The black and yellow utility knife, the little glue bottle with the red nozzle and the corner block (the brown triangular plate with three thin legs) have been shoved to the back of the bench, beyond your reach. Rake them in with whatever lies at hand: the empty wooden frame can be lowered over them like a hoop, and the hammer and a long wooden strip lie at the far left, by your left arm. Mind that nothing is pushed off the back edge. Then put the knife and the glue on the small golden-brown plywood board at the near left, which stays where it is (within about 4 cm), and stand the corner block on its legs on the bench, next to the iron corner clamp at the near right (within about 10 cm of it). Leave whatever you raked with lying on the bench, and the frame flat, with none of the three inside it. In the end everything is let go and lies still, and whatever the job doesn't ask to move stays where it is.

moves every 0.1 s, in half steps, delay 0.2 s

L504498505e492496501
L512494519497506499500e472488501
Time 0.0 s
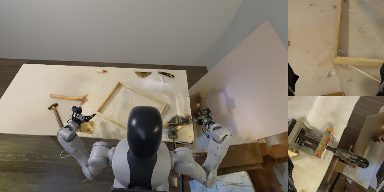C559 R604772364474558577594497534121e596780255 L381770377541527587591498458121e398789269

L526492537492512501500e443472505
L537496552488514503500e421456508
L547508560483516505500e409440510
L550528561476514506500e402426515
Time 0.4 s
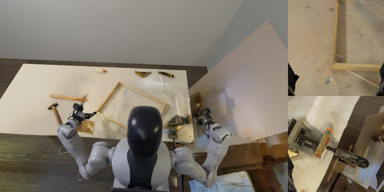C559 R604772364474558577594497534121e596780255 L385767384546530584588496453121e389783271

L545548559474510511500e405412521
L534568551472506516500e412404524
L519580540472502521500e426402529
L503584527474498522500e441406529
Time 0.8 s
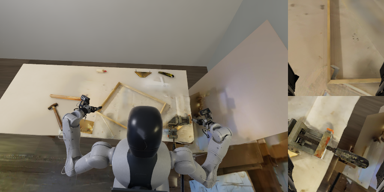C559 R604772364474558577594497534121e596780255 L394774397549546575586493449121e372768275

L490576517479496522500e455418528
L484562509484498520500e471436523
L488540503490500513500e483460516
L494520501495498504500e493484505
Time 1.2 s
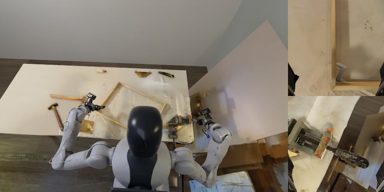C559 R604772364474558577594497534121e596780255 L393788402539562568587498451121e362753279

L497506499
hold
hold
hold
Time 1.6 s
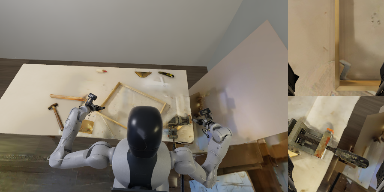C559 R604772364474558577594497534121e596780255 L392791402538564567588499452121e360749281

hold
L502508506500500500482
L507518512500500500482
L509528516499500503464
L510530518499502503473
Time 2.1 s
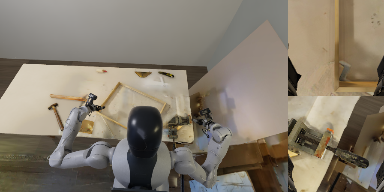C559 R604772364474558577594497534121e596780255 L393793403538564567588499452099e360749283

L508534514500502500463
L505536513500500500476
L503546507500500500467
L502552506500500500478
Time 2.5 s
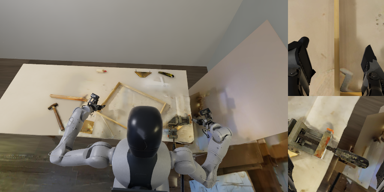C559 R604772364474558577594497534121e596780255 L395799406538564567587500451058e360750285

L503536501499500498460
L502510499499500498462
L498498501500500500475
L498500501500500500493
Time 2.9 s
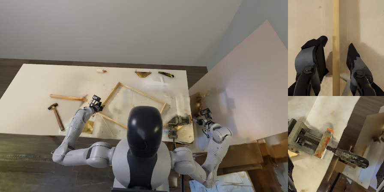C559 R604772364474558577594497534121e596780255 L395806406538564567587499451008e362753286

L498500501500500500492
L500500500500500500492
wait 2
L502474506
L507448510502498499492
L516434523507496497492
L527434532511496495492
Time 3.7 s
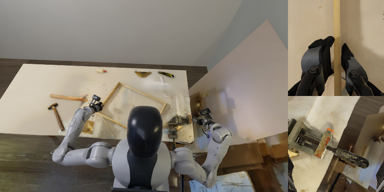C559 R604772364474558577594497534121e596780255 L395802407537565566588499452009e361752287

L539446540512496493492
L547452550513496490492
L546460548513496490492
L545458550514496492492
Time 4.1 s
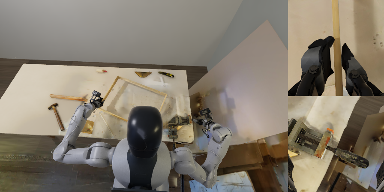C559 R604772364474558577594497534121e596780255 L402791415537557573590499456009e363755292

L546460552514494492492
L544460548513494490492
L548470547512494493492
L554478551511494495492
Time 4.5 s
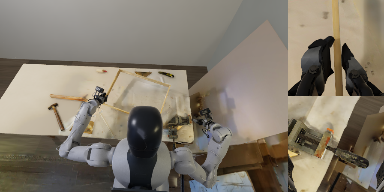C559 R604772364474558577594497534121e596780255 L409785424536550579591498459009e367760298

L556482546508494494492
L556484546508494494492
L557490547509494496492
L559492547507494497492
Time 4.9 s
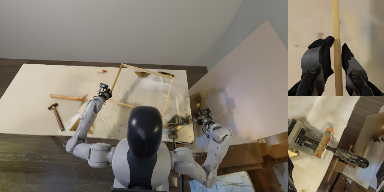C559 R604772364474558577594497534121e596780255 L419783433533545583593498464009e374766307

L561490546507494497492
L562490548509494496492
L560490544509494496492
L558490545507494497492
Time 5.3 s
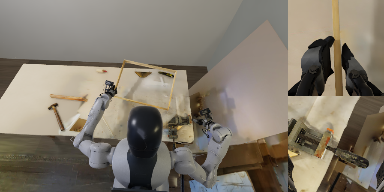C559 R604772364474558577594497534121e596780255 L430783443529541587595499469009e383771315

L560490549509492496492
L559490547509494496492
L537490526505498496492
L529490522505498496492
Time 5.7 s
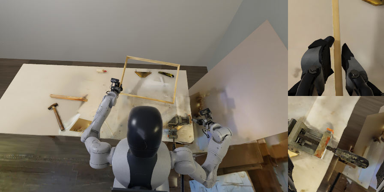C559 R604772364474558577594497534121e596780255 L441783452524536590597499474009e393773323

L526490526506494498492
L534490525506496498492
L530488520
L520490517504498498492
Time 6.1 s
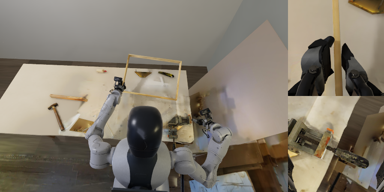C559 R604772364474558577594497534121e596780255 L446783456522534591597499477009e399774327

L517490515
L515490511504498498492
L515490511
L514490512
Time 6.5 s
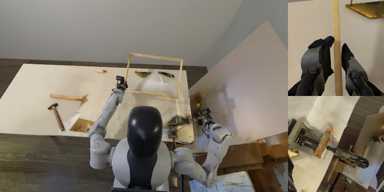C559 R604772364474558577594497534121e596780255 L449783459521533592598499478009e402773330

L514490512504498498492
L513488510
L510490504
L505490502
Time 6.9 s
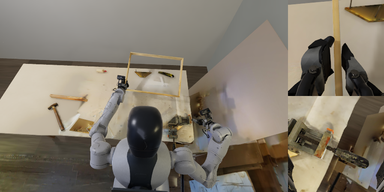C559 R604772364474558577594497534121e596780255 L451783461520532592598498479009e404773331

L503490501
L503490501
L503490501
L503492501
L503494501
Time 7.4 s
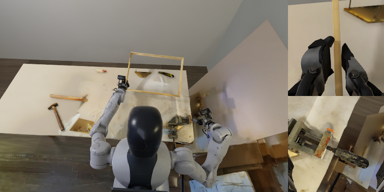C559 R604772364474558577594497534121e596780255 L451783461520532593598498479009e405773331

L501496502
hold
hold
hold
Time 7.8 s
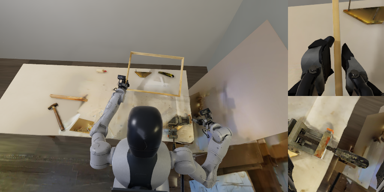C559 R604772364474558577594497534121e596780255 L451782461520531593598498479009e405773331

hold
L507520491490496502492
L514540481479494502492
L526554474475494502492
L529556470473492503492
L525552476473494503492
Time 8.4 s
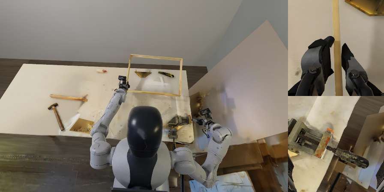C559 R604772364474558577594497534121e596780255 L453789458516543589599497484009e407773332

L519546483477496503492
L509538490484496503492
L506534493486498502492
L504530494486498502492
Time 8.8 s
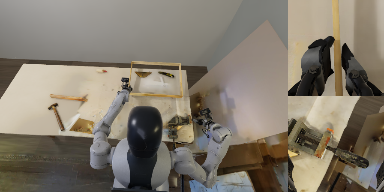C559 R604772364474558577594497534121e596780255 L457798454511557582599496489009e411773334

L501526493487500501492
L493514483489502500492
L485506474492504501492
L473494468494504501492
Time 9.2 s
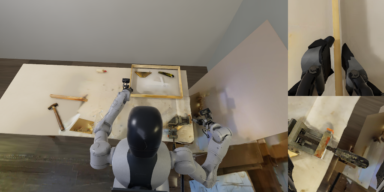C559 R604772364474558577594497534121e596780255 L457803452511564576599496489009e411772335

L468492461494506501492
L457488455494508502492
L448490450494508502492
L450492458494506502492
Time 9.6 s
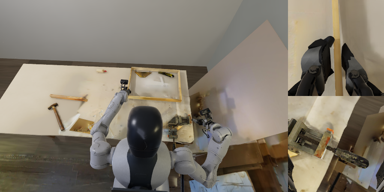C559 R604772364474558577594497534121e596780255 L452801444515567573599496484009e404773331

L449494456494506502492
L445494452494508501492
L442496451494508502492
L440494451494506502492
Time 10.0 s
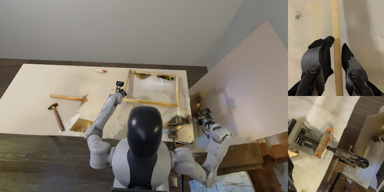C559 R604772364474558577594497534121e596780255 L440798434519570569598495478009e392772324

L442494451494506502492
L442494451494506502492
L442494451493508503492
L441494449493508503492
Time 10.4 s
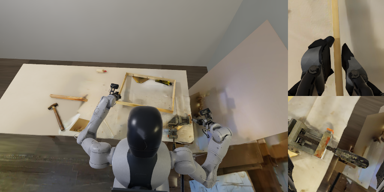C559 R604772364474558577594497534121e596780255 L431795426521571567596495474009e383770316

L442496451494506502492
L446498445494504502492
L452498438494500502492
L458500437
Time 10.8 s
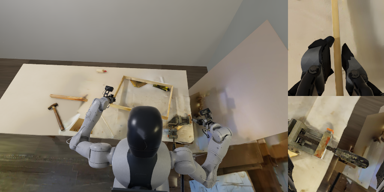C559 R604772364474558577594497534121e596780255 L420793416524574563595495469009e374766307

L462502436494500502492
L462502431494498502492
L464502431494496502492
L464504431494496502492
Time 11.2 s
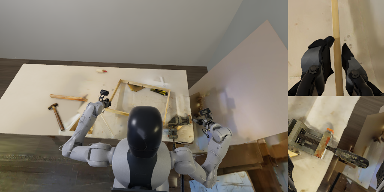C559 R604772364474558577594497534121e596780255 L413791404523575562595495470009e367761295

L464504431
L464504431
L466504430494498502492
L467504427492496501492
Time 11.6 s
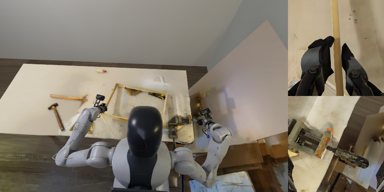C559 R604772364474558577594497534121e596780255 L406790391522575562596496472009e365759281

L468504429494496501492
L467504432496496500492
L467502433496496502492
L471502441496496502492e517492438
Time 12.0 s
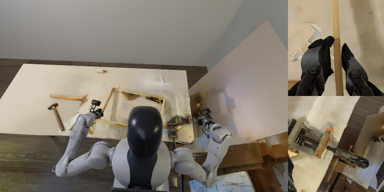C559 R604772364474558577594497534121e596780255 L399789378520577561596495474009e368761267

L479504457e506482454
L483506464494498501492
L485506465
L487504469
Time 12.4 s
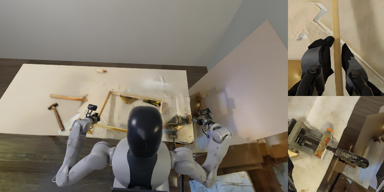C559 R604772364474558577594497534121e596780255 L395789369519578560597495476009e372761256

L489504474e504482472
L493504479e499476477
L494506481
L495506483
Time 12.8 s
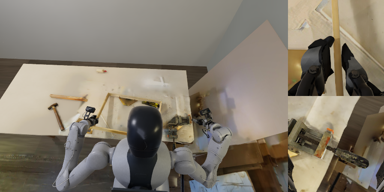C559 R604772364474558577594497534121e596780255 L392788364518578560597495477009e373760252

L495506483
L495504483496498502492e500484485
L496506486e496480486
L498506490
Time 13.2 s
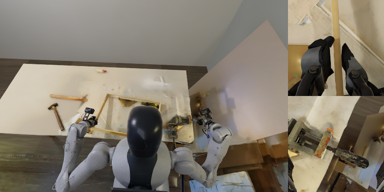C559 R604772364474558577594497534121e596780255 L391788362518578560597495477009e374758249

L499506494
L500506496
L500506496
L500506496
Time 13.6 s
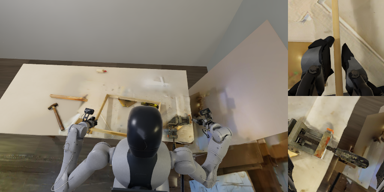C559 R604772364474558577594497534121e596780255 L391788361517579559597496478009e374756248

L500506496
L499504498
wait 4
L498488527507500497492
L495474554516498497492
L493464570523496497492
L494474548516496496492
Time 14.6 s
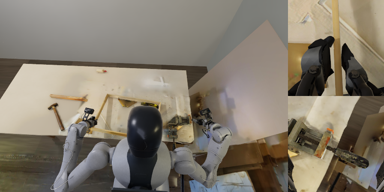C559 R604772364474558577594497534121e596780255 L391787366518576562597496477009e373757250

L487482547512494497492
L479482563514490498492
L476480571516490497492
L478482570514492498492
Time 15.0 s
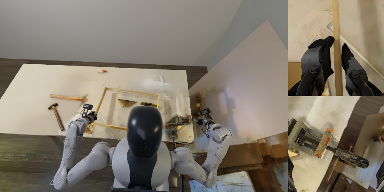C559 R604772364474558577594497534121e596780255 L387783378515569571598497482009e369757257

L474482572514490498492
L473482570514490498492
L475482569514490498492
L474482572514490498492
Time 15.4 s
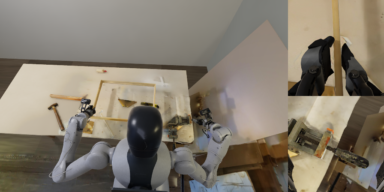C559 R604772364474558577594497534121e596780255 L383781390512563577599497487009e366756265

L474480572514492498492
L478484572514490498492
L484484574515490500492
L487486571513490501492
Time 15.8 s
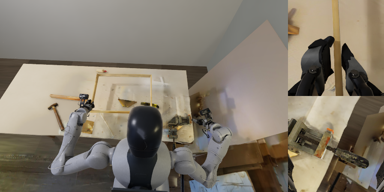C559 R604772364474558577594497534121e596780255 L378780404507556583600497494009e362753275

L489488572513490501492
L493492577513490501492
L495492576513490501492
L495488576513490501492
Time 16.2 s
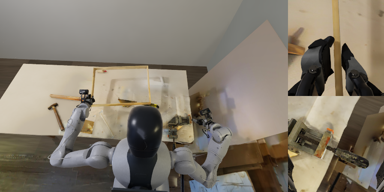C559 R604772364474558577594497534121e596780255 L376780418500550587600498501009e361751286

L494486578515490500492
L496486578514490498492
L496486578514490498492
L497486575515490500492
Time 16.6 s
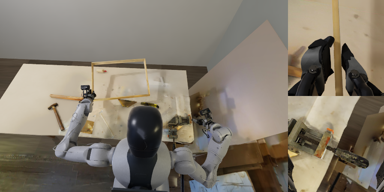C559 R604772364474558577594497534121e596780255 L374781433494544590600499508009e365755298

L499486565513490499492
L501486549510494498492
L500484541510494498492
L498488536509494501492
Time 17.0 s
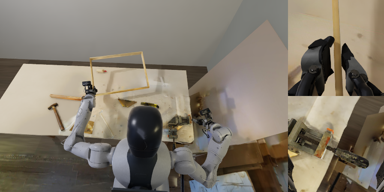C559 R604772364474558577594497534121e596780255 L374781445488538592599498513009e371761308

L498488531508496499492
L498488527508498499492
L499486522506496499492
L502488519504496500492
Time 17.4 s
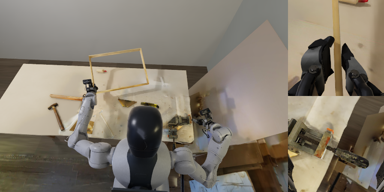C559 R604772364474558577594497534121e596780255 L373781451485535593599498516009e375763313

L501486517506498499492
L499486518506498499492
L499486518506498499492
L502486514
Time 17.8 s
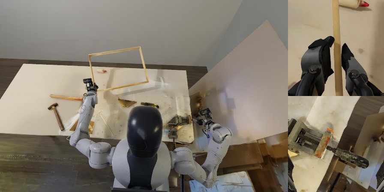C559 R604772364474558577594497534121e596780255 L373781453484534593598499518009e377764315

L501486508
L500486504
L500486504
L500486504
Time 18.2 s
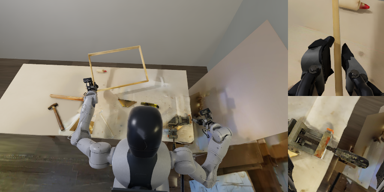C559 R604772364474558577594497534121e596780255 L373781454484533593598498518009e378764317

L500486504
L502490504
L501492502
L500496500
hold
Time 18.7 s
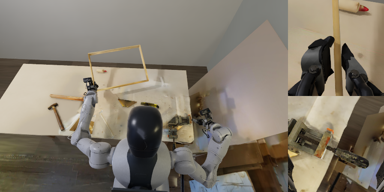C559 R604772364474558577594497534121e596780255 L373780455484532593598498518009e378764317

hold
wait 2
L490510498488504497492
L480518493477508492492
L467520490471508493492
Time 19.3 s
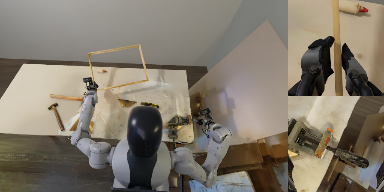C559 R604772364474558577594497534121e596780255 L373781455486535593599497516009e377763318

L465522489466510493492
L466522491467510490492
L466520493470508491492
L471520497475506493492
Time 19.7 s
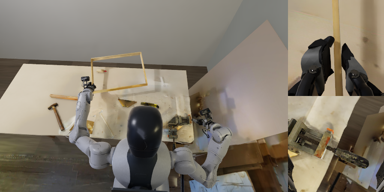C559 R604772364474558577594497534121e596780255 L368787452496556583599494509009e377757322

L481522502478506494492
L489524505482504494492
L490522507485502495492
L492518497488504497492
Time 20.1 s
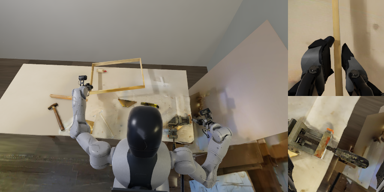C559 R604772364474558577594497534121e596780255 L363791452502569572599491506009e379752329

L493512488490504498492
L494506475493504499492
L495502463495506498492
L491498443497508499492
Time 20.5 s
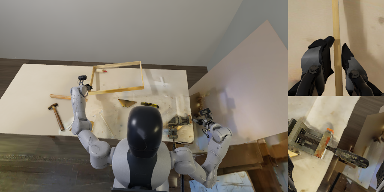C559 R604772364474558577594497534121e596780255 L362794450505574567599490504009e380750330

L490498430497508499492
L490502446497506499492
L492506445498506501492
L495506432500508500492
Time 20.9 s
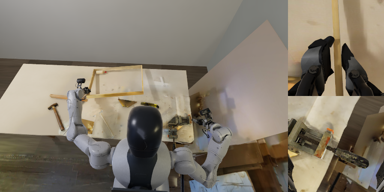C559 R604772364474558577594497534121e596780255 L360793439509574566599489499009e372752320

L490508426500508500492
L490508424498506501492
L491508423498506501492
L490510426498508501492
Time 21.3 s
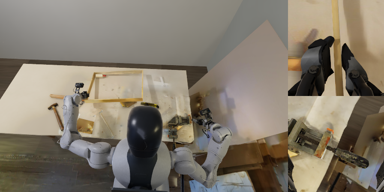C559 R604772364474558577594497534121e596780255 L360793425513574566599488494009e365750306

L490516426501506502492e464436424
L491522423503504501492e465420423
L491528421501504502492
L492536421501504502492
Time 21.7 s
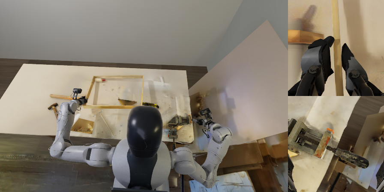C559 R604772364474558577594497534121e596780255 L358793412516571569599488490009e359744291

L492532421504504498492
L492526425505502496492
L491516428
L492512425502500499492
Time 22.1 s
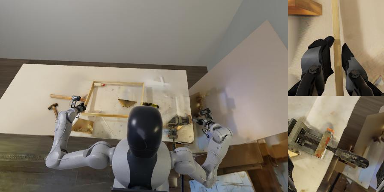C559 R604772364474558577594497534121e596780255 L357799396518569570598489486009e360747274

L494510440
L493508438501500497492
L494504435
L491508439
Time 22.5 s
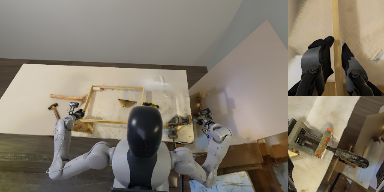C559 R604772364474558577594497534121e596780255 L356799385519567572598489485010e364752263

L494506450
L497504467498502501492
L497504473
L498504475
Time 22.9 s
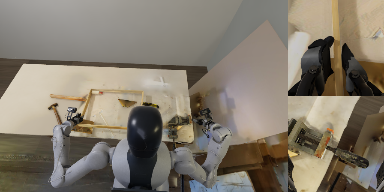C559 R604772364474558577594497534121e596780255 L355800375519567572598488484010e368754255

L498506475
L499504477
L500504480
L499504483
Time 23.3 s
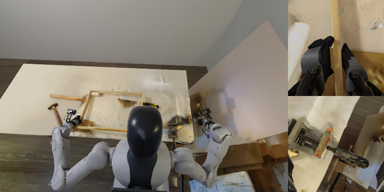C559 R604772364474558577594497534121e596780255 L354800371519567571598489484010e370754252

L499506483
L499506483
L500506485
L501504491
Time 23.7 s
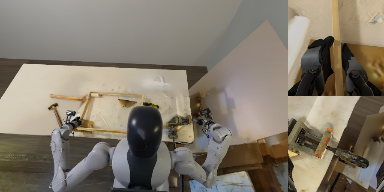C559 R604772364474558577594497534121e596780255 L354800368519567572598489484010e371754250

L500504496
L501504497
L501504497
L500504496
L501504497
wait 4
L502474514502500499492
L504444531
L518428562506500504492
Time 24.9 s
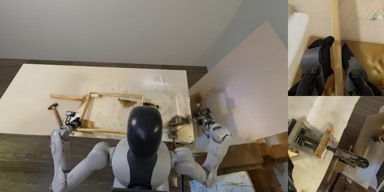C559 R604772364474558577594497534121e596780255 L354800367520568571598487484010e371754251

L532428586509500505492
L541454581506502504492
L542474569505502502492
L540484563
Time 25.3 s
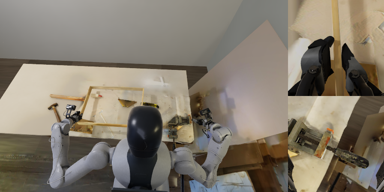C559 R604772364474558577594497534121e596780255 L359788381518566573598490485010e366751258

L541484565503500503492
L538484564
L540490563
L541492565
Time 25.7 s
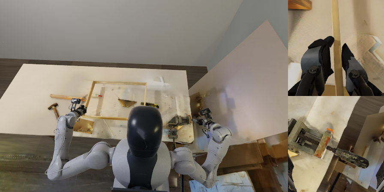C559 R604772364474558577594497534121e596780255 L366786393516566574599491486010e361747268

L537494562
L537494562502500504492
L535494563
L537494561
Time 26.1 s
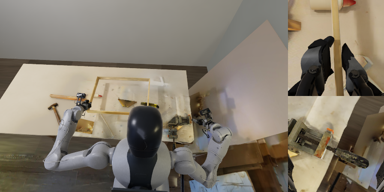C559 R604772364474558577594497534121e596780255 L374786406516565574599491487010e358737281

L535494561501500502492
L533496562
L529500559499500507492
L535508557496500506492
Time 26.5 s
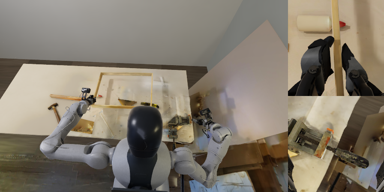C559 R604772364474558577594497534121e596780255 L381785419516564575599490488010e359718298

L539502562
L540496563
L540496563
L543496565503500501492
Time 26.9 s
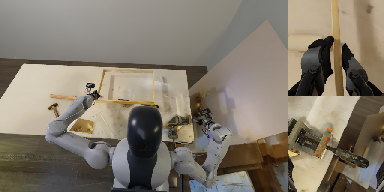C559 R604772364474558577594497534121e596780255 L388787430514566573599492489010e367705316

L542494563
L543496565
L541496567503500501492
L542496563
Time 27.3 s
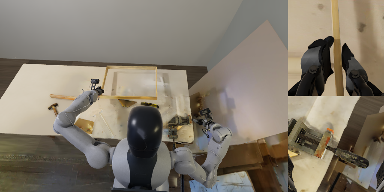C559 R604772364474558577594497534121e596780255 L396787444513566574599492490010e376705329

L537520552
L530544544505500502492
L520540526
L515546515504500500492
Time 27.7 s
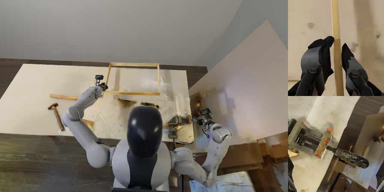C559 R604772364474558577594497534121e596780255 L402792453512565575599493490010e383709337

L511552517509500501492
L510552509
L510538504
L508520508504502500492
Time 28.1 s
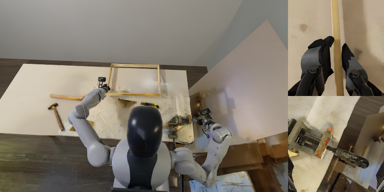C559 R604772364474558577594497534121e596780255 L403803454511564576599495491010e387715342

L506510504503502501540
L505502502501500502540
L506496504501500502540
L505498502500502500528
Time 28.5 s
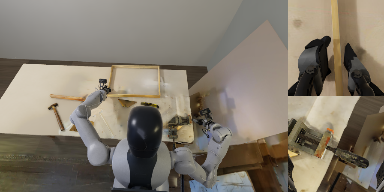C559 R604772364474558577594497534121e596780255 L403805455510562577599495491038e388718343

L504498500500502500515
L503500501500500500506
hold
hold
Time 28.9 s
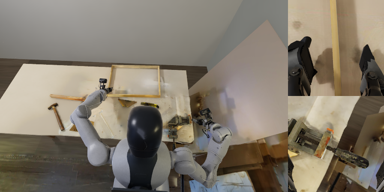C559 R604772364474558577594497534121e596780255 L404805456511562578599495490065e389718343

hold
L500468500
L500436500
L497412503
L496414502e490448481
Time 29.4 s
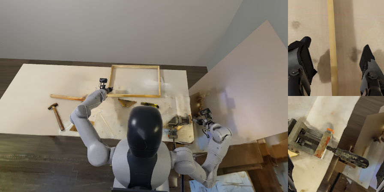C559 R604772364474558577594497534121e596780255 L405799455511563577599495490065e388715342

L498450501e498466490
L498482501
L498504496
hold
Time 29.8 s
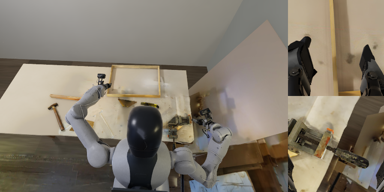C559 R604772364474558577594497534121e596780255 L404789456511562578599495490065e386708340

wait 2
L526498500500508500500e503500503
L594496497497526499500e515500511
L683492485492552497500e531500522
L752490458488574498500e547502530
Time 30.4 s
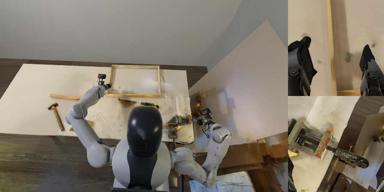C559 R604772364474558577594497534121e596780255 L411788455517563576598495483065e389708341

L783488424488588503500e558506534
L786488385488598507500e565508535
L765488355488600514500e571512533
L720488344494596518500e569512529
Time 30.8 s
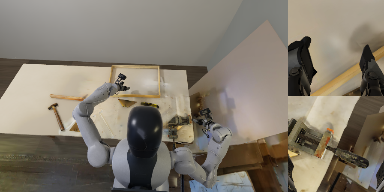C559 R604772364474558577594497534121e596780255 L466787440555570546569493428065e399709347

L673488350499588518500e564514523
L624492372503574518500e555514518
L584492406505556513500e544510512
L548494445503532507500e526506506
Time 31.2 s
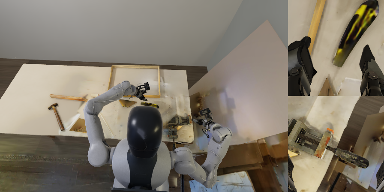C559 R604772364474558577594497534121e596780255 L503785409560580505512497401065e411711352

L518498481502512504500e510504502
hold
hold
hold
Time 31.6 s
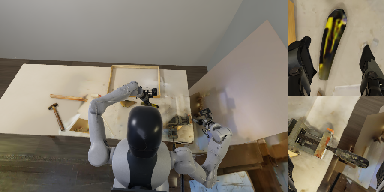C559 R604772364474558577594497534121e596780255 L509784402557582498498499400065e416713353

hold
L499520507500504500500
L497542512500508500500
L496560517500510500500
L494568518500510500500e540522507
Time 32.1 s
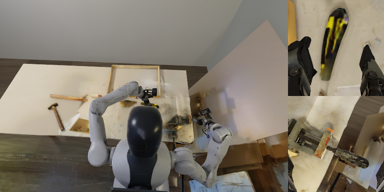C559 R604772364474558577594497534121e596780255 L508788404557582496494499400065e418714354

L495572513500506500500e542520506
L491576510502504504500
L495566504
L498550501
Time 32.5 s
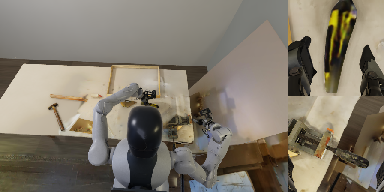C559 R604772364474558577594497534121e596780255 L508803406557582493488500401065e424720355

L498536501e526506500
L500520500498500501460e522494500
L494508502502502504460
L500500500500500500460
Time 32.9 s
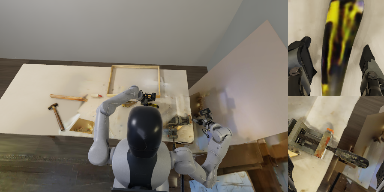C559 R604772364474558577594497534121e596780255 L508809406558581492488499401053e427724355

L500500500500500500460
L499500498500500500460
L498500501500500500460
hold
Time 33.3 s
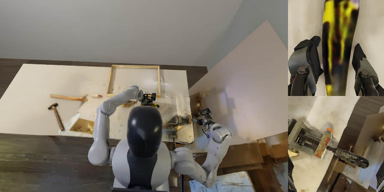C559 R604772364474558577594497534121e596780255 L508809406558581492488499401043e427723355

L498488501
L498476501499500503490
L499440503
L502412504e495432493
L500398504e493424490
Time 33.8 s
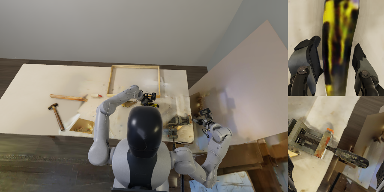C559 R604772364474558577594497534121e596780255 L508804405556582491487498401043e427719355

L496402506
L497442503
L498480505
hold
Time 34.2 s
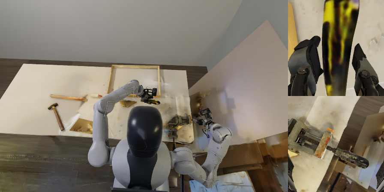C559 R604772364474558577594497534121e596780255 L508786406557582492488499401043e426709353

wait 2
L497500499e497496499
L497498497499496498490e495490498
L498494496497490497490e493482494
L494494496494486496490e492476492
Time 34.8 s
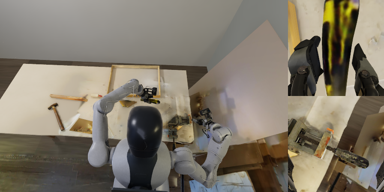C559 R604772364474558577594497534121e596780255 L508786405558581492490498401043e425706353

L487496495493482494490e490470491
L478498499491476495490e486462488
L467500503491470495490e487458484
L453500511491462495490e485452480
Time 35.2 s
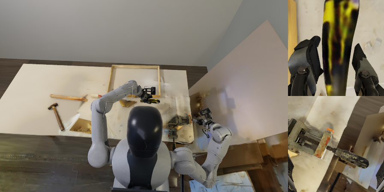C559 R604772364474558577594497534121e596780255 L506786405562578497505492400043e423700350

L432502518490454498490e483448475
L414502528490448498490e481446471
L393502535492440497490e480444467
L366502542496432500490e477442462
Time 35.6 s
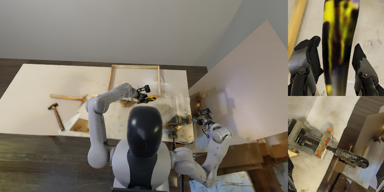C559 R604772364474558577594497534121e596780255 L495786408564576511534485407043e420691346

L339500540496424502490e476442458
L315498535498418501490e476444454
L294496520500416504490e475448452
L275494502501412506490e476450447
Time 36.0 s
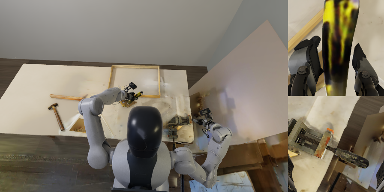C559 R604772364474558577594497534121e596780255 L464786417550576541577481439043e416681338

L265490478501410506490e475454446
L261490449499410507490e477458445
L270492419499412509490e477462445
L286496391498416510490e478466444
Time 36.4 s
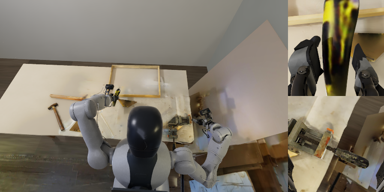C559 R604772364474558577594497534121e596780255 L416785413511578562599485500043e411672328

L309500368494420507490e479470446
L340500357493424505490e481476450
L370502353493432503490e482480453
L402506357491442504490e485484459
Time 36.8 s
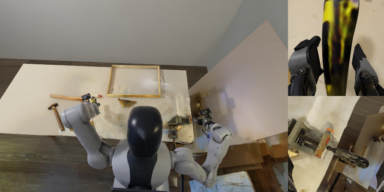C559 R604772364474558577594497534121e596780255 L376785388471579554582492556042e407666318

L428508370490450502490e487488464
L453508394492460501490e490490472
L468504420494472501490e493494479
L484502452497484499490e496496486
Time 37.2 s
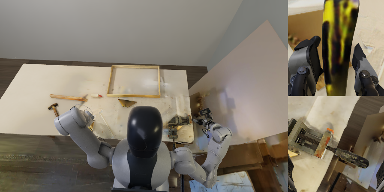C559 R604772364474558577594497534121e596780255 L360787362453581534556498583042e404663311

L492500482500494500490e497498493
L497500497
L497498499
hold
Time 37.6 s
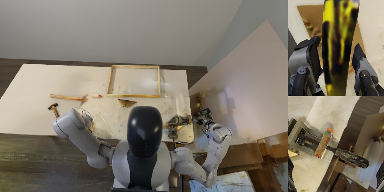C559 R604772364474558577594497534121e596780255 L359787356451582530551499586042e403663310

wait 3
L489524483498486501490
L476548469498474501490
L482546473499480498490
L488550481499486498490
L487562484500486500490
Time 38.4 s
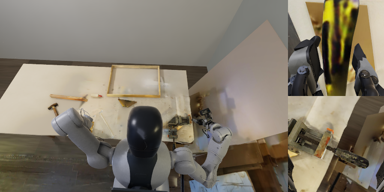C559 R604772364474558577594497534121e596780255 L355793351448582523539499592042e398667314

L488574481499486498490
L493548488499492498490
L498526496
L501518502
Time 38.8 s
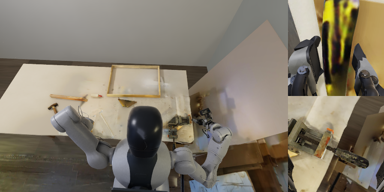C559 R604772364474558577594497534121e596780255 L353805348446582518531499595042e392674320

L500512500500500500524
L500504500500500500524
L501500502500500500520
hold
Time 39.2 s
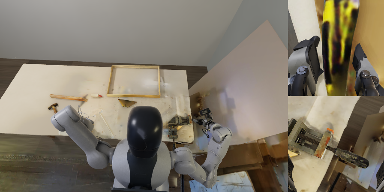C559 R604772364474558577594497534121e596780255 L352807348446582519531499595061e390677321

hold
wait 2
L501472502
L500444504
L498420516
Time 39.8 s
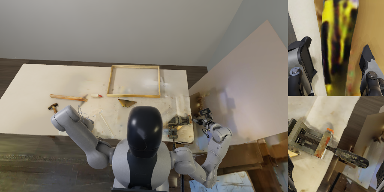C559 R604772364474558577594497534121e596780255 L353805348446582518531500595064e392674319

L499412524
L501418532
L500428535
L499460522
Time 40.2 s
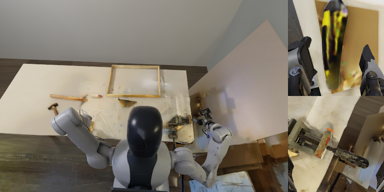C559 R604772364474558577594497534121e596780255 L353788353446582518531500595064e400665312

L498484512
hold
hold
L498498501498498501500e503500503
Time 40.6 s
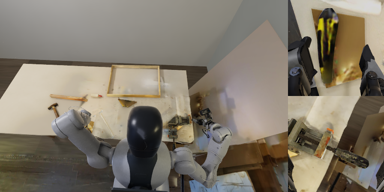C559 R604772364474558577594497534121e596780255 L353784355446582519531499595064e403663309

L483494505497496503500e507502512
L464488517498494505500e513506525
L447480524495490509500e520510537
L435472532495486513500e527516549
L433468546497486514500e531522558
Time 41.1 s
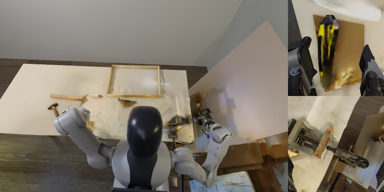C559 R604772364474558577594497534121e596780255 L347782357443581514527503596064e405664314

L436464560497486512500e534528564
L444462574497488512500e538536569
L458464591499492513500e541544572
L477470605502494510500e541554572
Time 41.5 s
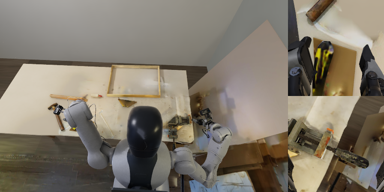C559 R604772364474558577594497534121e596780255 L335775369435576505516506599064e412670326

L499480620503498507500e542560569
L520490628504502505500e543568565
L545506633504506500500e543572560
L566520631503510497500e542574552
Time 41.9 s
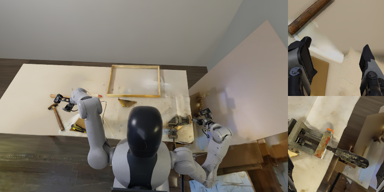C559 R604772364474558577594497534121e596780255 L334771392432573505512505599064e420681339

L584532625503512492500e538574545
L593542613502514490500e535570537
L597546596501514491500e531566528
L596548577501514491500e526558521
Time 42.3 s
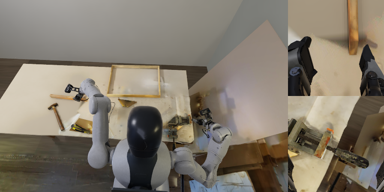C559 R604772364474558577594497534121e596780255 L353778419438578512520501598064e428696349

L587544561500512489500e521548515
L569536540499508492500e515536511
L539522525500506496500e511522506
L515510509e505508502
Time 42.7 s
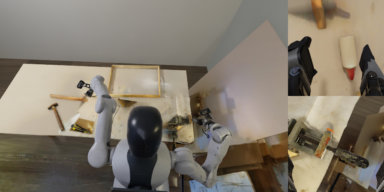C559 R604772364474558577594497534121e596780255 L368786430444581516526500596064e432704352

L501500502
hold
hold
hold
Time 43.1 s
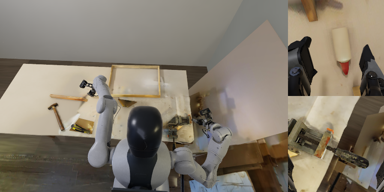C559 R604772364474558577594497534121e596780255 L370787431445582516528499596064e432708353

L501528508501498502500
L504556514500494500500
L503558507
L500558504500498500500
L500566504
L502566499497498499500
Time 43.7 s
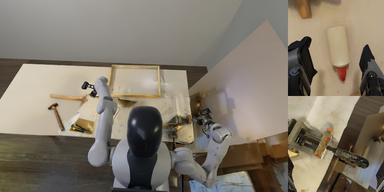C559 R604772364474558577594497534121e596780255 L371796434444581516525498597064e430716354

L498548496
L499534503
L499520498500500500460e483508501
L499508498500498500460e487496499
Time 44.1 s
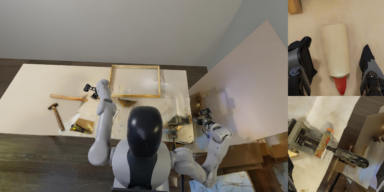C559 R604772364474558577594497534121e596780255 L371807434444582515524499597064e428723355

L504502498501498497460
L501500502502500499465
L500500500500500500465
L503500501500500500465
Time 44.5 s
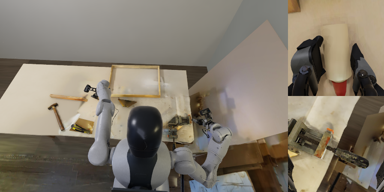C559 R604772364474558577594497534121e596780255 L371808433444582514524499597036e426723355

L499474498
L498446496
L499412494502508499490
L499396483502512499490
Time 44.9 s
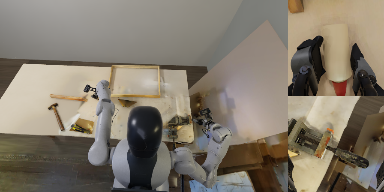C559 R604772364474558577594497534121e596780255 L371803432444582514523500597036e427718354

L497430484
L498474494
hold
hold
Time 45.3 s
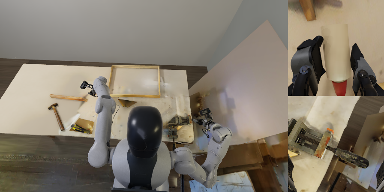C559 R604772364474558577594497534121e596780255 L370790430445582517528499596036e431705352

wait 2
L497498499e502498499
L485494489500500504490e499492498
L466488477499500507490e498480494
L455486465497500508490e494472492
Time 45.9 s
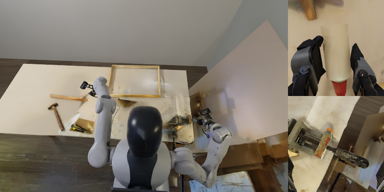C559 R604772364474558577594497534121e596780255 L369790429445581517529499596036e431704352

L442484451498500510490e490462487
L436484436498500510490e489454483
L440486425498502510490e489450479
L445488417497502508490e487446475
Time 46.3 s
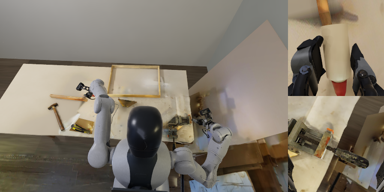C559 R604772364474558577594497534121e596780255 L359787421439578517530503595036e429698350

L454492407496502506490e486444471
L468498403495506504490e484444468
L483504399496508500490e484444463
L498510399497508497490e484444461
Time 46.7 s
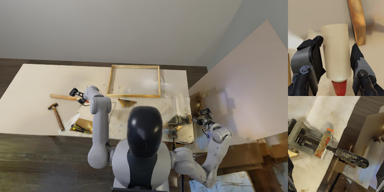C559 R604772364474558577594497534121e596780255 L349786403436574518534507594036e427687344

L512512399498508494490e483448459
L527516404501508491490e484452457
L538518410501508491490e485456459
L545518418502510488490e485462461
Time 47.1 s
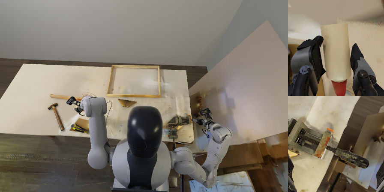C559 R604772364474558577594497534121e596780255 L351788384439576522541507591036e424677336

L550518429503510488490e486466462
L544514436502506490490e488472466
L541512448502506490490e491478473
L535508464501506493490e493484479
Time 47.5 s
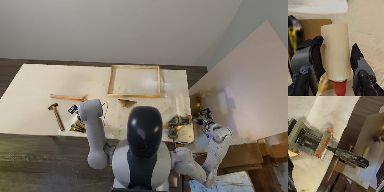C559 R604772364474558577594497534121e596780255 L360791369447580527548502588036e422670329

L518504477e495490487
L508502492e498496494
hold
hold
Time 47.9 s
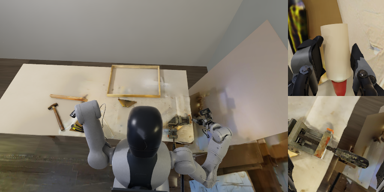C559 R604772364474558577594497534121e596780255 L365792364450582529550500587036e421668327

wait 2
L499530498
L498560494
L500552489
L501538491
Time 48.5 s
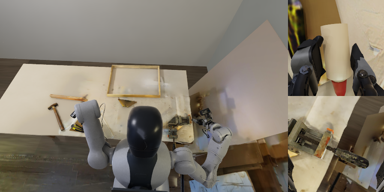C559 R604772364474558577594497534121e596780255 L365798364450581530550499586036e419670329

L498534501
L499532498
L499522498
L500510500499500498514
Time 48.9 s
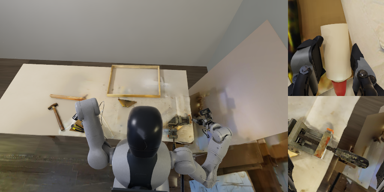C559 R604772364474558577594497534121e596780255 L365805363450582529550500586036e416676335

L500504500499500498508
L498502501500500500506
hold
hold
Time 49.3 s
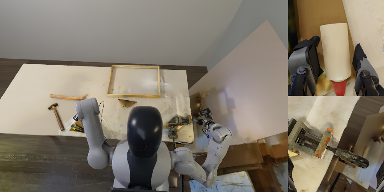C559 R604772364474558577594497534121e596780255 L365806363451582529550500586044e416676335

hold
L500466500
L500432500
L499404507503500501526
L499394507503500501526
L498398510503500501540
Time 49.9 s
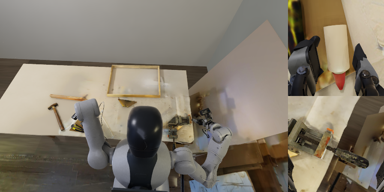C559 R604772364474558577594497534121e596780255 L365796363451582528550500587053e419670328

L498408512503500501530
L499448507503500501518
L498480505
hold
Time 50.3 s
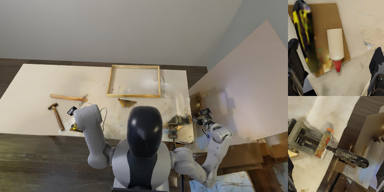C559 R604772364474558577594497534121e596780255 L365779364451582529550499587096e425661316

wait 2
R498498501e502498499
R498492505e509492501
R493482509501496502500e518484501
R489474515503494503500e527474502
R487470521503494503500e533464501
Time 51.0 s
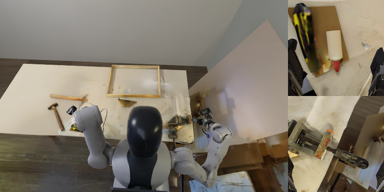C559 R603770365472557577594498535121e598778255 L365779364451582529550499587096e426660315

R482464523502494504500e541456504
R478458529500494504500e547446508
R471452534500492504500e549436514
R464450539500490504500e551426518
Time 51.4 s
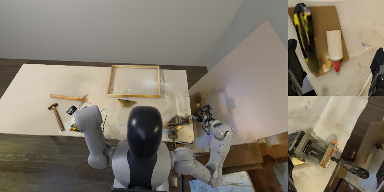C559 R599762370467554578592501539121e605770257 L365779364451582529550499587096e426660315

R458450544500490504500e549418523
R451450549498492505500e547412530
R443452555496492506500e542404539
R434454559496492506500e537398547
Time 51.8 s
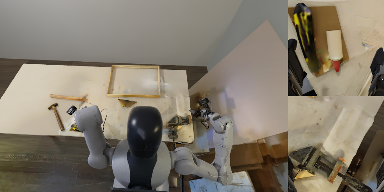C559 R590750379459551576590506544121e614754261 L365779364451582529550499587096e426660315

R426460562494494507500e528396556
R420468567492496506500e519394566
R412476570492496506500e508394575
R402486570491496504500e497396584
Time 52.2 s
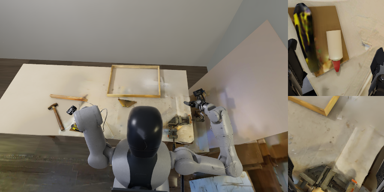C559 R576740391453549573587514547121e619735272 L365779364451582529550499587096e426660315

R396496572490500502500e484398589
R391504570491502499500e471404595
R385518566491500499500e457412599
R381532563490502498500e445420601
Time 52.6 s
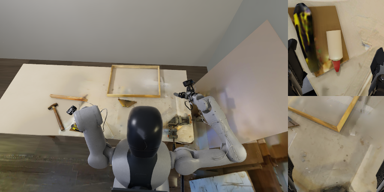C559 R556737406451551571587521545121e617715289 L365779364451582529550499587096e426660315

R379544558491504495500e433430602
R375554549491504493500e421440601
R376564540492504491500e413452598
R374568532493502490500e405464593
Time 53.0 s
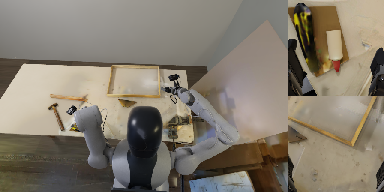C559 R533744419454555570589523540121e605701308 L365779364451582529550499587096e426660315

R377576522493502490500e400474586
R381580511496504486500e396484577
R385582501498502486500e394492569
R388580491498500486500e395500560
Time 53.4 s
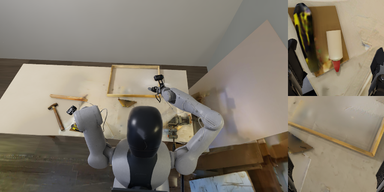C559 R509757425462559571592519534121e586695325 L365779364451582529550499587096e426660315

R398578485498500486500e397506550
R401574477499498487500e402510540
R410570473501498487500e407514533
R420564469502498488500e415516525
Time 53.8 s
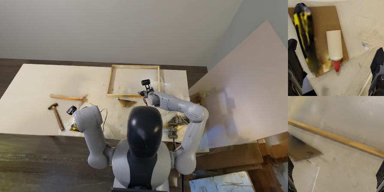C559 R489772423468563571594511533121e566695335 L365779364451582529550499587096e426660315

R429558467502496488500e423516518
R439550469502496488500e434516513
R449540472503498492500e443516509
R459532476502498495500e455512506
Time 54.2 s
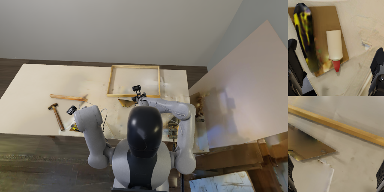C559 R474783416472564572594503534121e550698340 L365779364451582529550499587096e426660315

R472524481e468510503
R485514491500498496500e481506502
R494506496e492504501
hold
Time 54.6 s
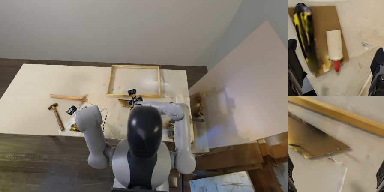C559 R469787413473564572594500535121e544700340 L365779364451582529550499587096e426660315

hold
hold
hold
R498508505500500500481
R497516508500500500481
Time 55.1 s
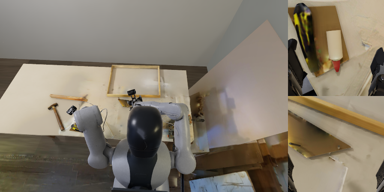C559 R469787413473564572594499535121e544701341 L365779364451582529550499587096e426660315

R498524510500500500464
R498526512500500500473
R499528513500500500461
R498528512500500500474
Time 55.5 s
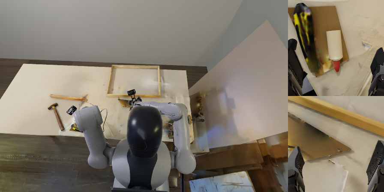C559 R469791415473564572594499535081e542703342 L365779364451582529550499587096e426660315

R499532509500500500470
R499534507500500500481
R501542502500500500475
R500548500500500500484
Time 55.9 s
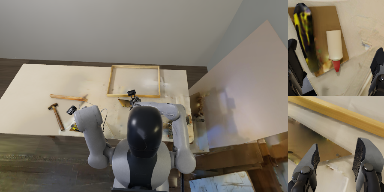C559 R468797417473564572594500535040e541708343 L365779364451582529550499587096e426660315

R501532497499500498467
R499512498500500500474
R498500501500500500487e505508502
hold
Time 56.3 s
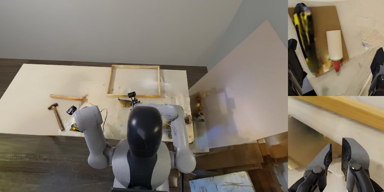C559 R468803417474564572594499535004e540712344 L365779364451582529550499587096e426660315

hold
hold
R503488501
R502476499
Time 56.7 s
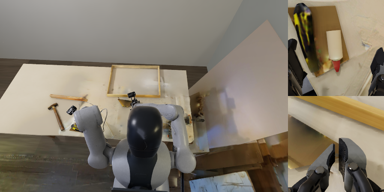C559 R468803417474564572594499535004e540712344 L365779364451582529550499587096e426660315

R498448496
R497424493
R497412493
R499410492
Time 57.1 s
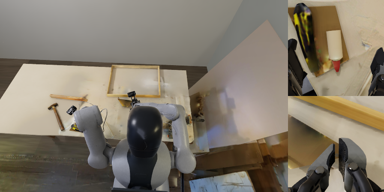C559 R468796415474565571594499535004e542707343 L365779364451582529550499587096e426660315

R498442496
R498474501
R500496500
R501496502
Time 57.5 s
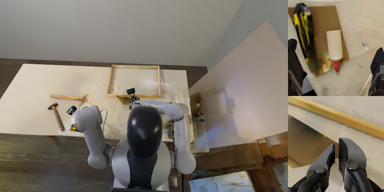C559 R468785414474565572594499535004e544700340 L365779364451582529550499587096e426660315

R501494502
R501496502
R499496503
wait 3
R511492500497502512496
R523486499495502524496
R537486500492502532496
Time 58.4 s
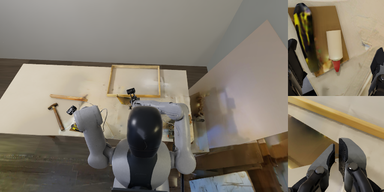C559 R468784414471564571594503535004e548700340 L365779364451582529550499587096e426660315

R540486498489502535496
R546484500489504535496
R546482500490504537496
R545482498490504537496
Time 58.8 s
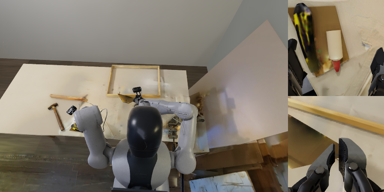C559 R475780414457560568590527533004e562701339 L365779364451582529550499587096e426660315

R545482498490504537496
R543482499490504537496
R543484499490504537496
R543484499490504537496
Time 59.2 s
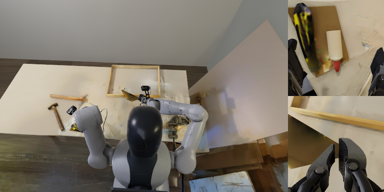C559 R483775414443551565580552529004e578706336 L365779364451582529550499587096e426660315

R544484496488504538496
R542482497488504538496
R543482499490504537496
R543482499490502537496
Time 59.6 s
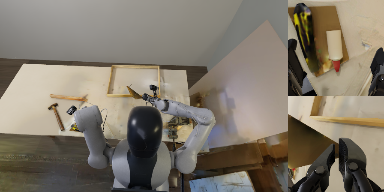C559 R492771414431536563561576523004e591712330 L365779364451582529550499587096e426660315

R542484497488502538496
R544484501490504537496
R544482501490504539496
R543484499488504538496
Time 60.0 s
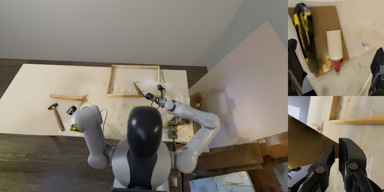C559 R499767413424523561541590517004e599718325 L365779364451582529550499587096e426660315

R543484499490504537496
R541482500490504537496
R543484499490504537496e512510486
R543482499490502537496e509504490
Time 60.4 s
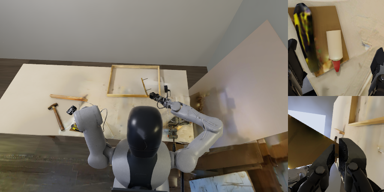C559 R507762413422506562515598509004e604724320 L365779364451582529550499587096e426660315

R540484498491502534496
R541482500491504536496
R539486499489502535496
R524494501494500522496e500498500
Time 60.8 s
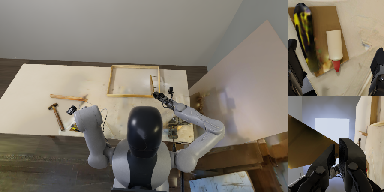C559 R516758413423489563488599502004e606726318 L365779364451582529550499587096e426660315

R520492500497502519496e497492503
R514490496494500518496
R516490496494500518496
R514494496495500515496
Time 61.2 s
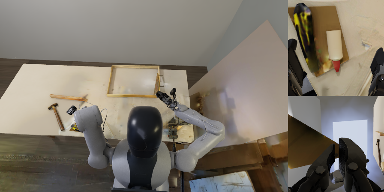C559 R521755413427480565472596498004e607728317 L365779364451582529550499587096e426660315

R510494498497500512496e497496503
R510494498498500512496e496492506
R506496498499500509496
R504496498499500507496
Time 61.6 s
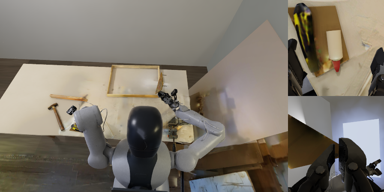C559 R525754413430474566462593496004e608728316 L365779364451582529550499587096e426660315

R504496498497498508496
R506494498498500510496
R506498498499500507496
Re496490506
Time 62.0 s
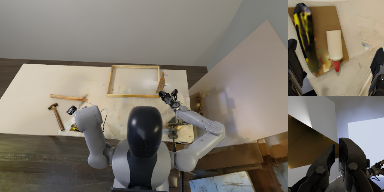C559 R526753413431472567458591495004e608728316 L365779364451582529550499587096e426660315

Re494488507
R493498499
R493496499
R495498498
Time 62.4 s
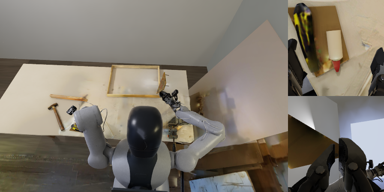C559 R526753413431471567457590494004e607728316 L365779364451582529550499587096e426660315

R497500499
hold
hold
hold
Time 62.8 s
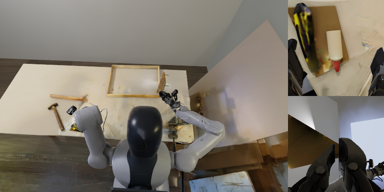C559 R526753413431471566457590494004e607728317 L365779364451582529550499587096e426660315

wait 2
L506500515503506501500e499502503
L525496559508522503500e499504509
L558492617515544505500e500510520
L604486669521564504500e498514527
L658482694529580501500e497520534
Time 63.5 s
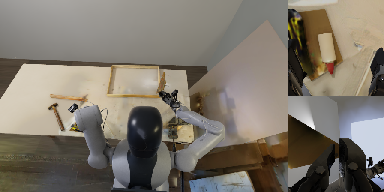C559 R526753413431471566457590494004e607728317 L370777377455579542564496577096e426661317

L720472700536590493500e497524538
L774460679541594483500e498526542
L816440642543598473500e496530543
L692462569525556483500e498518525
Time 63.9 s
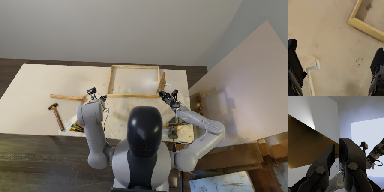C559 R526753413431471566457590494004e607728317 L413771417497563577596479520096e426665323

L694450537524554479500e498520525
L770412522535576465500e496528532
L806378494537584454500e498530536
L756376459531574454500e496530532
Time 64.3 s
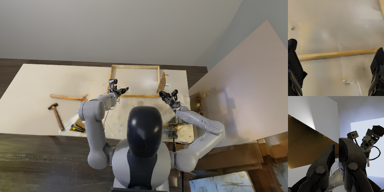C559 R526753413431471566457590494004e607728317 L465757428550539577586464463096e425670329

L702376443528562458500e496528528
L648390439521550463500e497524523
L596414450514536470500e496518517
L551448472507520482500e498510510
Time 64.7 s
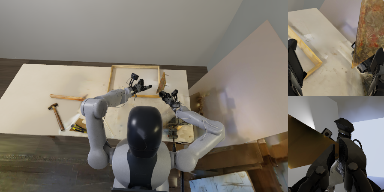C559 R526753413431471566457590494004e607728317 L509733417588505548545455423096e425675335

L518480492503506492500e498504505
L503496501
hold
hold
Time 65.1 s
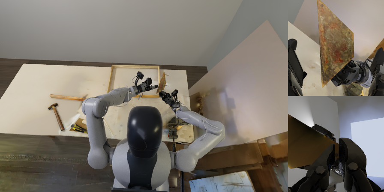C559 R526753413431471566457590494004e607728317 L516726413591497540535455418096e425677337

L498496501
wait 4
L528512504499500503511
L551524509499498503511
L548524501498500501507
L539522501498500501505
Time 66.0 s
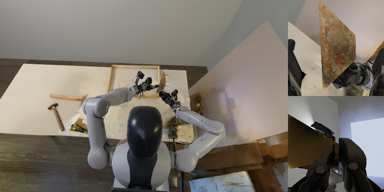C559 R526753413431471566457590494004e607728317 L520728415591497542536455418106e427678338

L535518507e513522516
L536518502e511522517
L529516503
L523514503
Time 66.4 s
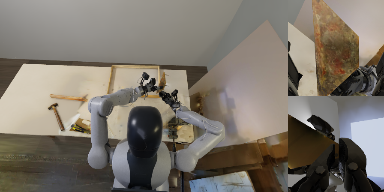C559 R526753413431471566457590494004e607728317 L527731415591498542537455419110e432682341

L520512500
L511508500
L511508500
L512508502
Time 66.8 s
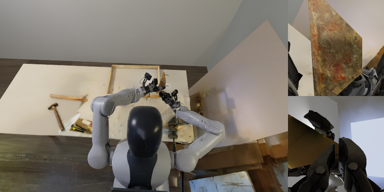C559 R526753413431471566457590494004e607728317 L531733416591498542536455419110e434684342

L515508500
L515508500
L512508502
L506506499498500501460
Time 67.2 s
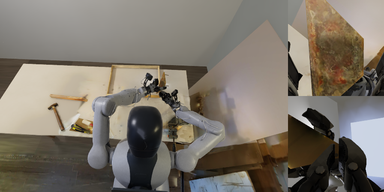C559 R526753413431471566457590494004e607728317 L533734416591498542536455419110e435685343

L502504499498500501460
L504502498500500500460
L503502497500502500460
L503502497500502500460
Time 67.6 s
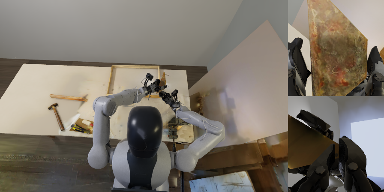C559 R526753413431471566457590494004e607728317 L533735417590498543537454419084e436686343

L503502497500502500460
L503502497
L503502497
L503502497
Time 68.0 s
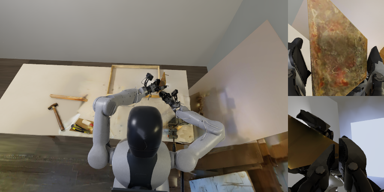C559 R526753413431471566457590494004e607728317 L533735417591498542537455419084e436686343

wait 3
R497500499500500500523
R497500499500500500523
R497500499500500500516
L497494503
L498494505
L498494505
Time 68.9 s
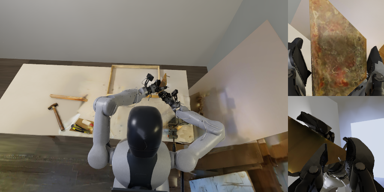C559 R526753413431471567457590494025e607728316 L534736416591499541536454419083e436686343

L497496503
R523508482 L497498503
R545516462501502497500 L497498503
R552518469 L497498503
R558508478501506497500 L501510497499500507490
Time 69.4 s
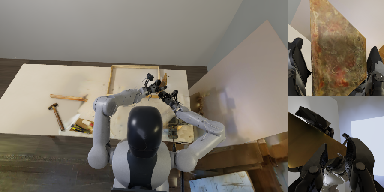C559 R529754409430471566457590495025e609728314 L534735416591498541536455418083e436686343

R569500477505508496500 L505522491498500516490
R575500481505512496500 L508528488499500518490
R574498484504512494500 L511540480499502522490
R574494484504512494500 L512552477497504529490
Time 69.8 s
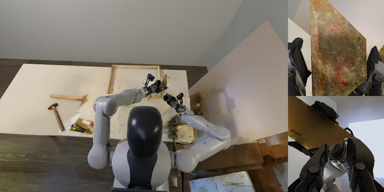C559 R540755404432471568460592499025e614728304 L535738415591506541540457419083e438684342

R579492486506514493500 L515556474495504535490
R578492484506514493500 L515554474497504534490
R581492485504514494500 L516554471496504532490
R581492485504514494500 L515558474497504534490
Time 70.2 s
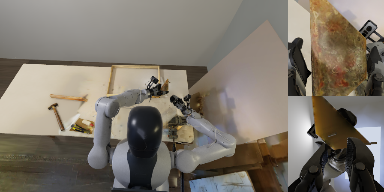C559 R553753400436472571465594506025e618729293 L537749410588528539547465419083e442682339

R578492484506514493500 L515556474497504534490
R580492484506514493500 L517552473497504534490
R580492484507514495500 L517552473497504534490e520506496
R583492485507514495500 L517552473496504532490e516512502
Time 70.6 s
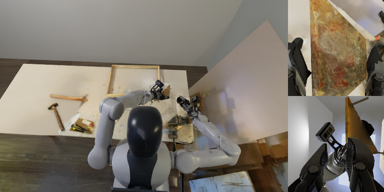C559 R567751397440473575471595511025e620731282 L540761405579550536553474419083e449681336

R580494484506512493500 L519552472495504530490
R580492484506514493500 L517556473496504532490
R578492484506514493500 L517554473496504532490
R570492486507512495500 L515546479499504529490e518528512
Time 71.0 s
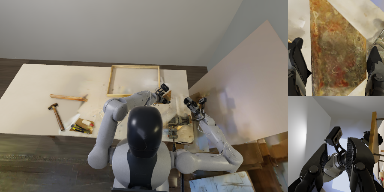C559 R583750393444472578478596518025e620734272 L543774399563570532556487418083e454683335

R553496491505510496500 L513532484500504520490e500526520
R542498491503508497500 L511526485495502513490
R537496491501506497500 L507524491497500512490
R536498493501506497500 L507522491498502512490
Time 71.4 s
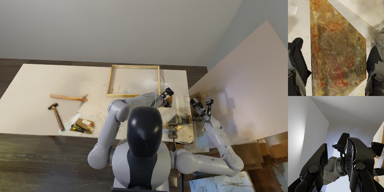C559 R591748391447471580482596522025e620736268 L545780396554579530556493417083e458687336

R532498493502506499500 L505520491500502511490e494522518
R525500494 L502516495499500509490e486522523
R522500495502504499500 L505512491495500504490
R520500496 L503510497
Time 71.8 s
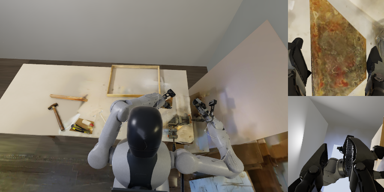C559 R595748390449471581483596524025e620737266 L546783394548583529556497417083e460690337

R518502497 L501510497500500504490
R518502497499504498500 L500512496501500506490e493518514
R518500497 L500512496501502506490e488522518
R516500497 L504508494
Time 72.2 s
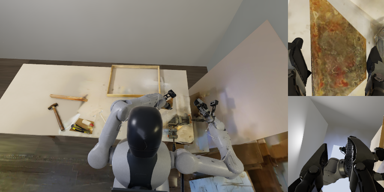C559 R598748390449471581485596524025e619737265 L546785394545584530556500417083e459692339

R512502497 L501504497
R508502499
R506502499
R506502499 L498502501
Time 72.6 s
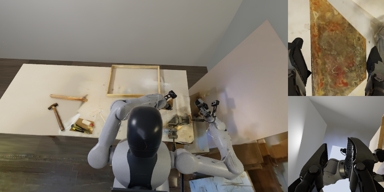C559 R599747389450471581485596525025e619738265 L547786393545585528555499416083e458694341

R506502499 L498502501
R506502499
R504502500
hold
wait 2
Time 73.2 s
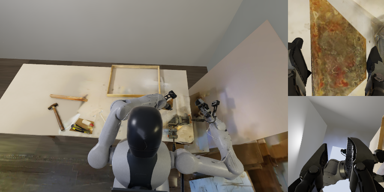C559 R600747389450471582485596525025e619738264 L546786393545585528555499416083e458694341

hold
L499516487504498498490
L498530475508496494490
L498552460508498494490
L499562461508496494490e487530521
L499544472e484532524
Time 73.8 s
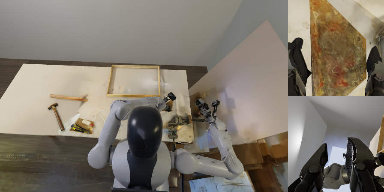C559 R600748389450471582485596525025e619738264 L546791390547581535557502418083e457695342

L502532480
L503522497
L499524498
L501518497e490524513
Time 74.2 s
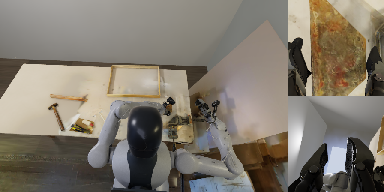C559 R600748389450471582485596525025e619738264 L546798387547580536558502419083e456700345

L502508499502502499518e488518512
L503502497498500496518
L501500497499500498515
L499504494
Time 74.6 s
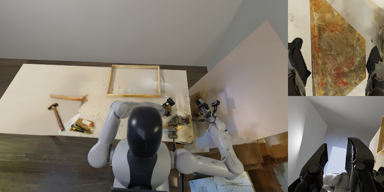C559 R600748389450471582485596525025e619738264 L546800387548580537558503419097e455703346

L500504496
L500504496
L500502496
L499486498
L499470498
L499438503
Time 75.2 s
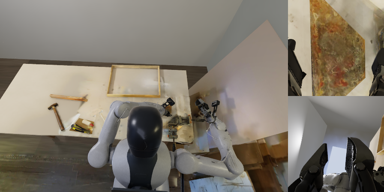C559 R600748389450471582485596525025e619738264 L546800386548580536558502418099e454701346

L500418504
L498400510
L494396511e467452488
L494404511e469460489
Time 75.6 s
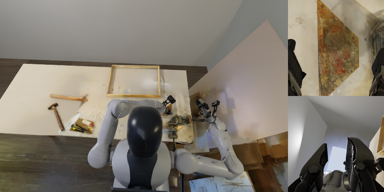C559 R600748389450471582485596525025e619738264 L545783387547580536558502418099e450693344

L496414510
L498452505
L500482504
hold
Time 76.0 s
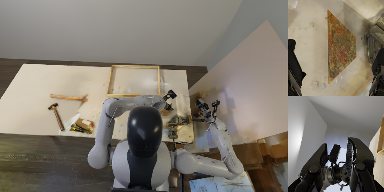C559 R600748389450471582485596525025e619738264 L545770389548580537558502419099e447687342

hold
hold
hold
hold
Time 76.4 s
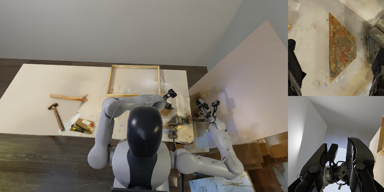C559 R600748389450471582485596525025e619738264 L545770389548580537558502419099e446687341

hold
hold
hold
hold
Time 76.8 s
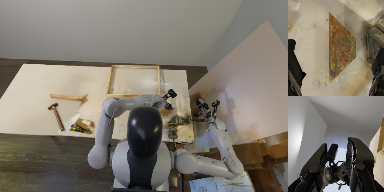C559 R600748389450471582485596525025e619738264 L545770389548580536558502418099e446687341

hold
hold
hold
hold
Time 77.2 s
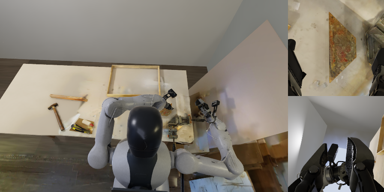C559 R600748389450471582485596525025e619738264 L544770389548580536558502418099e446687341

done
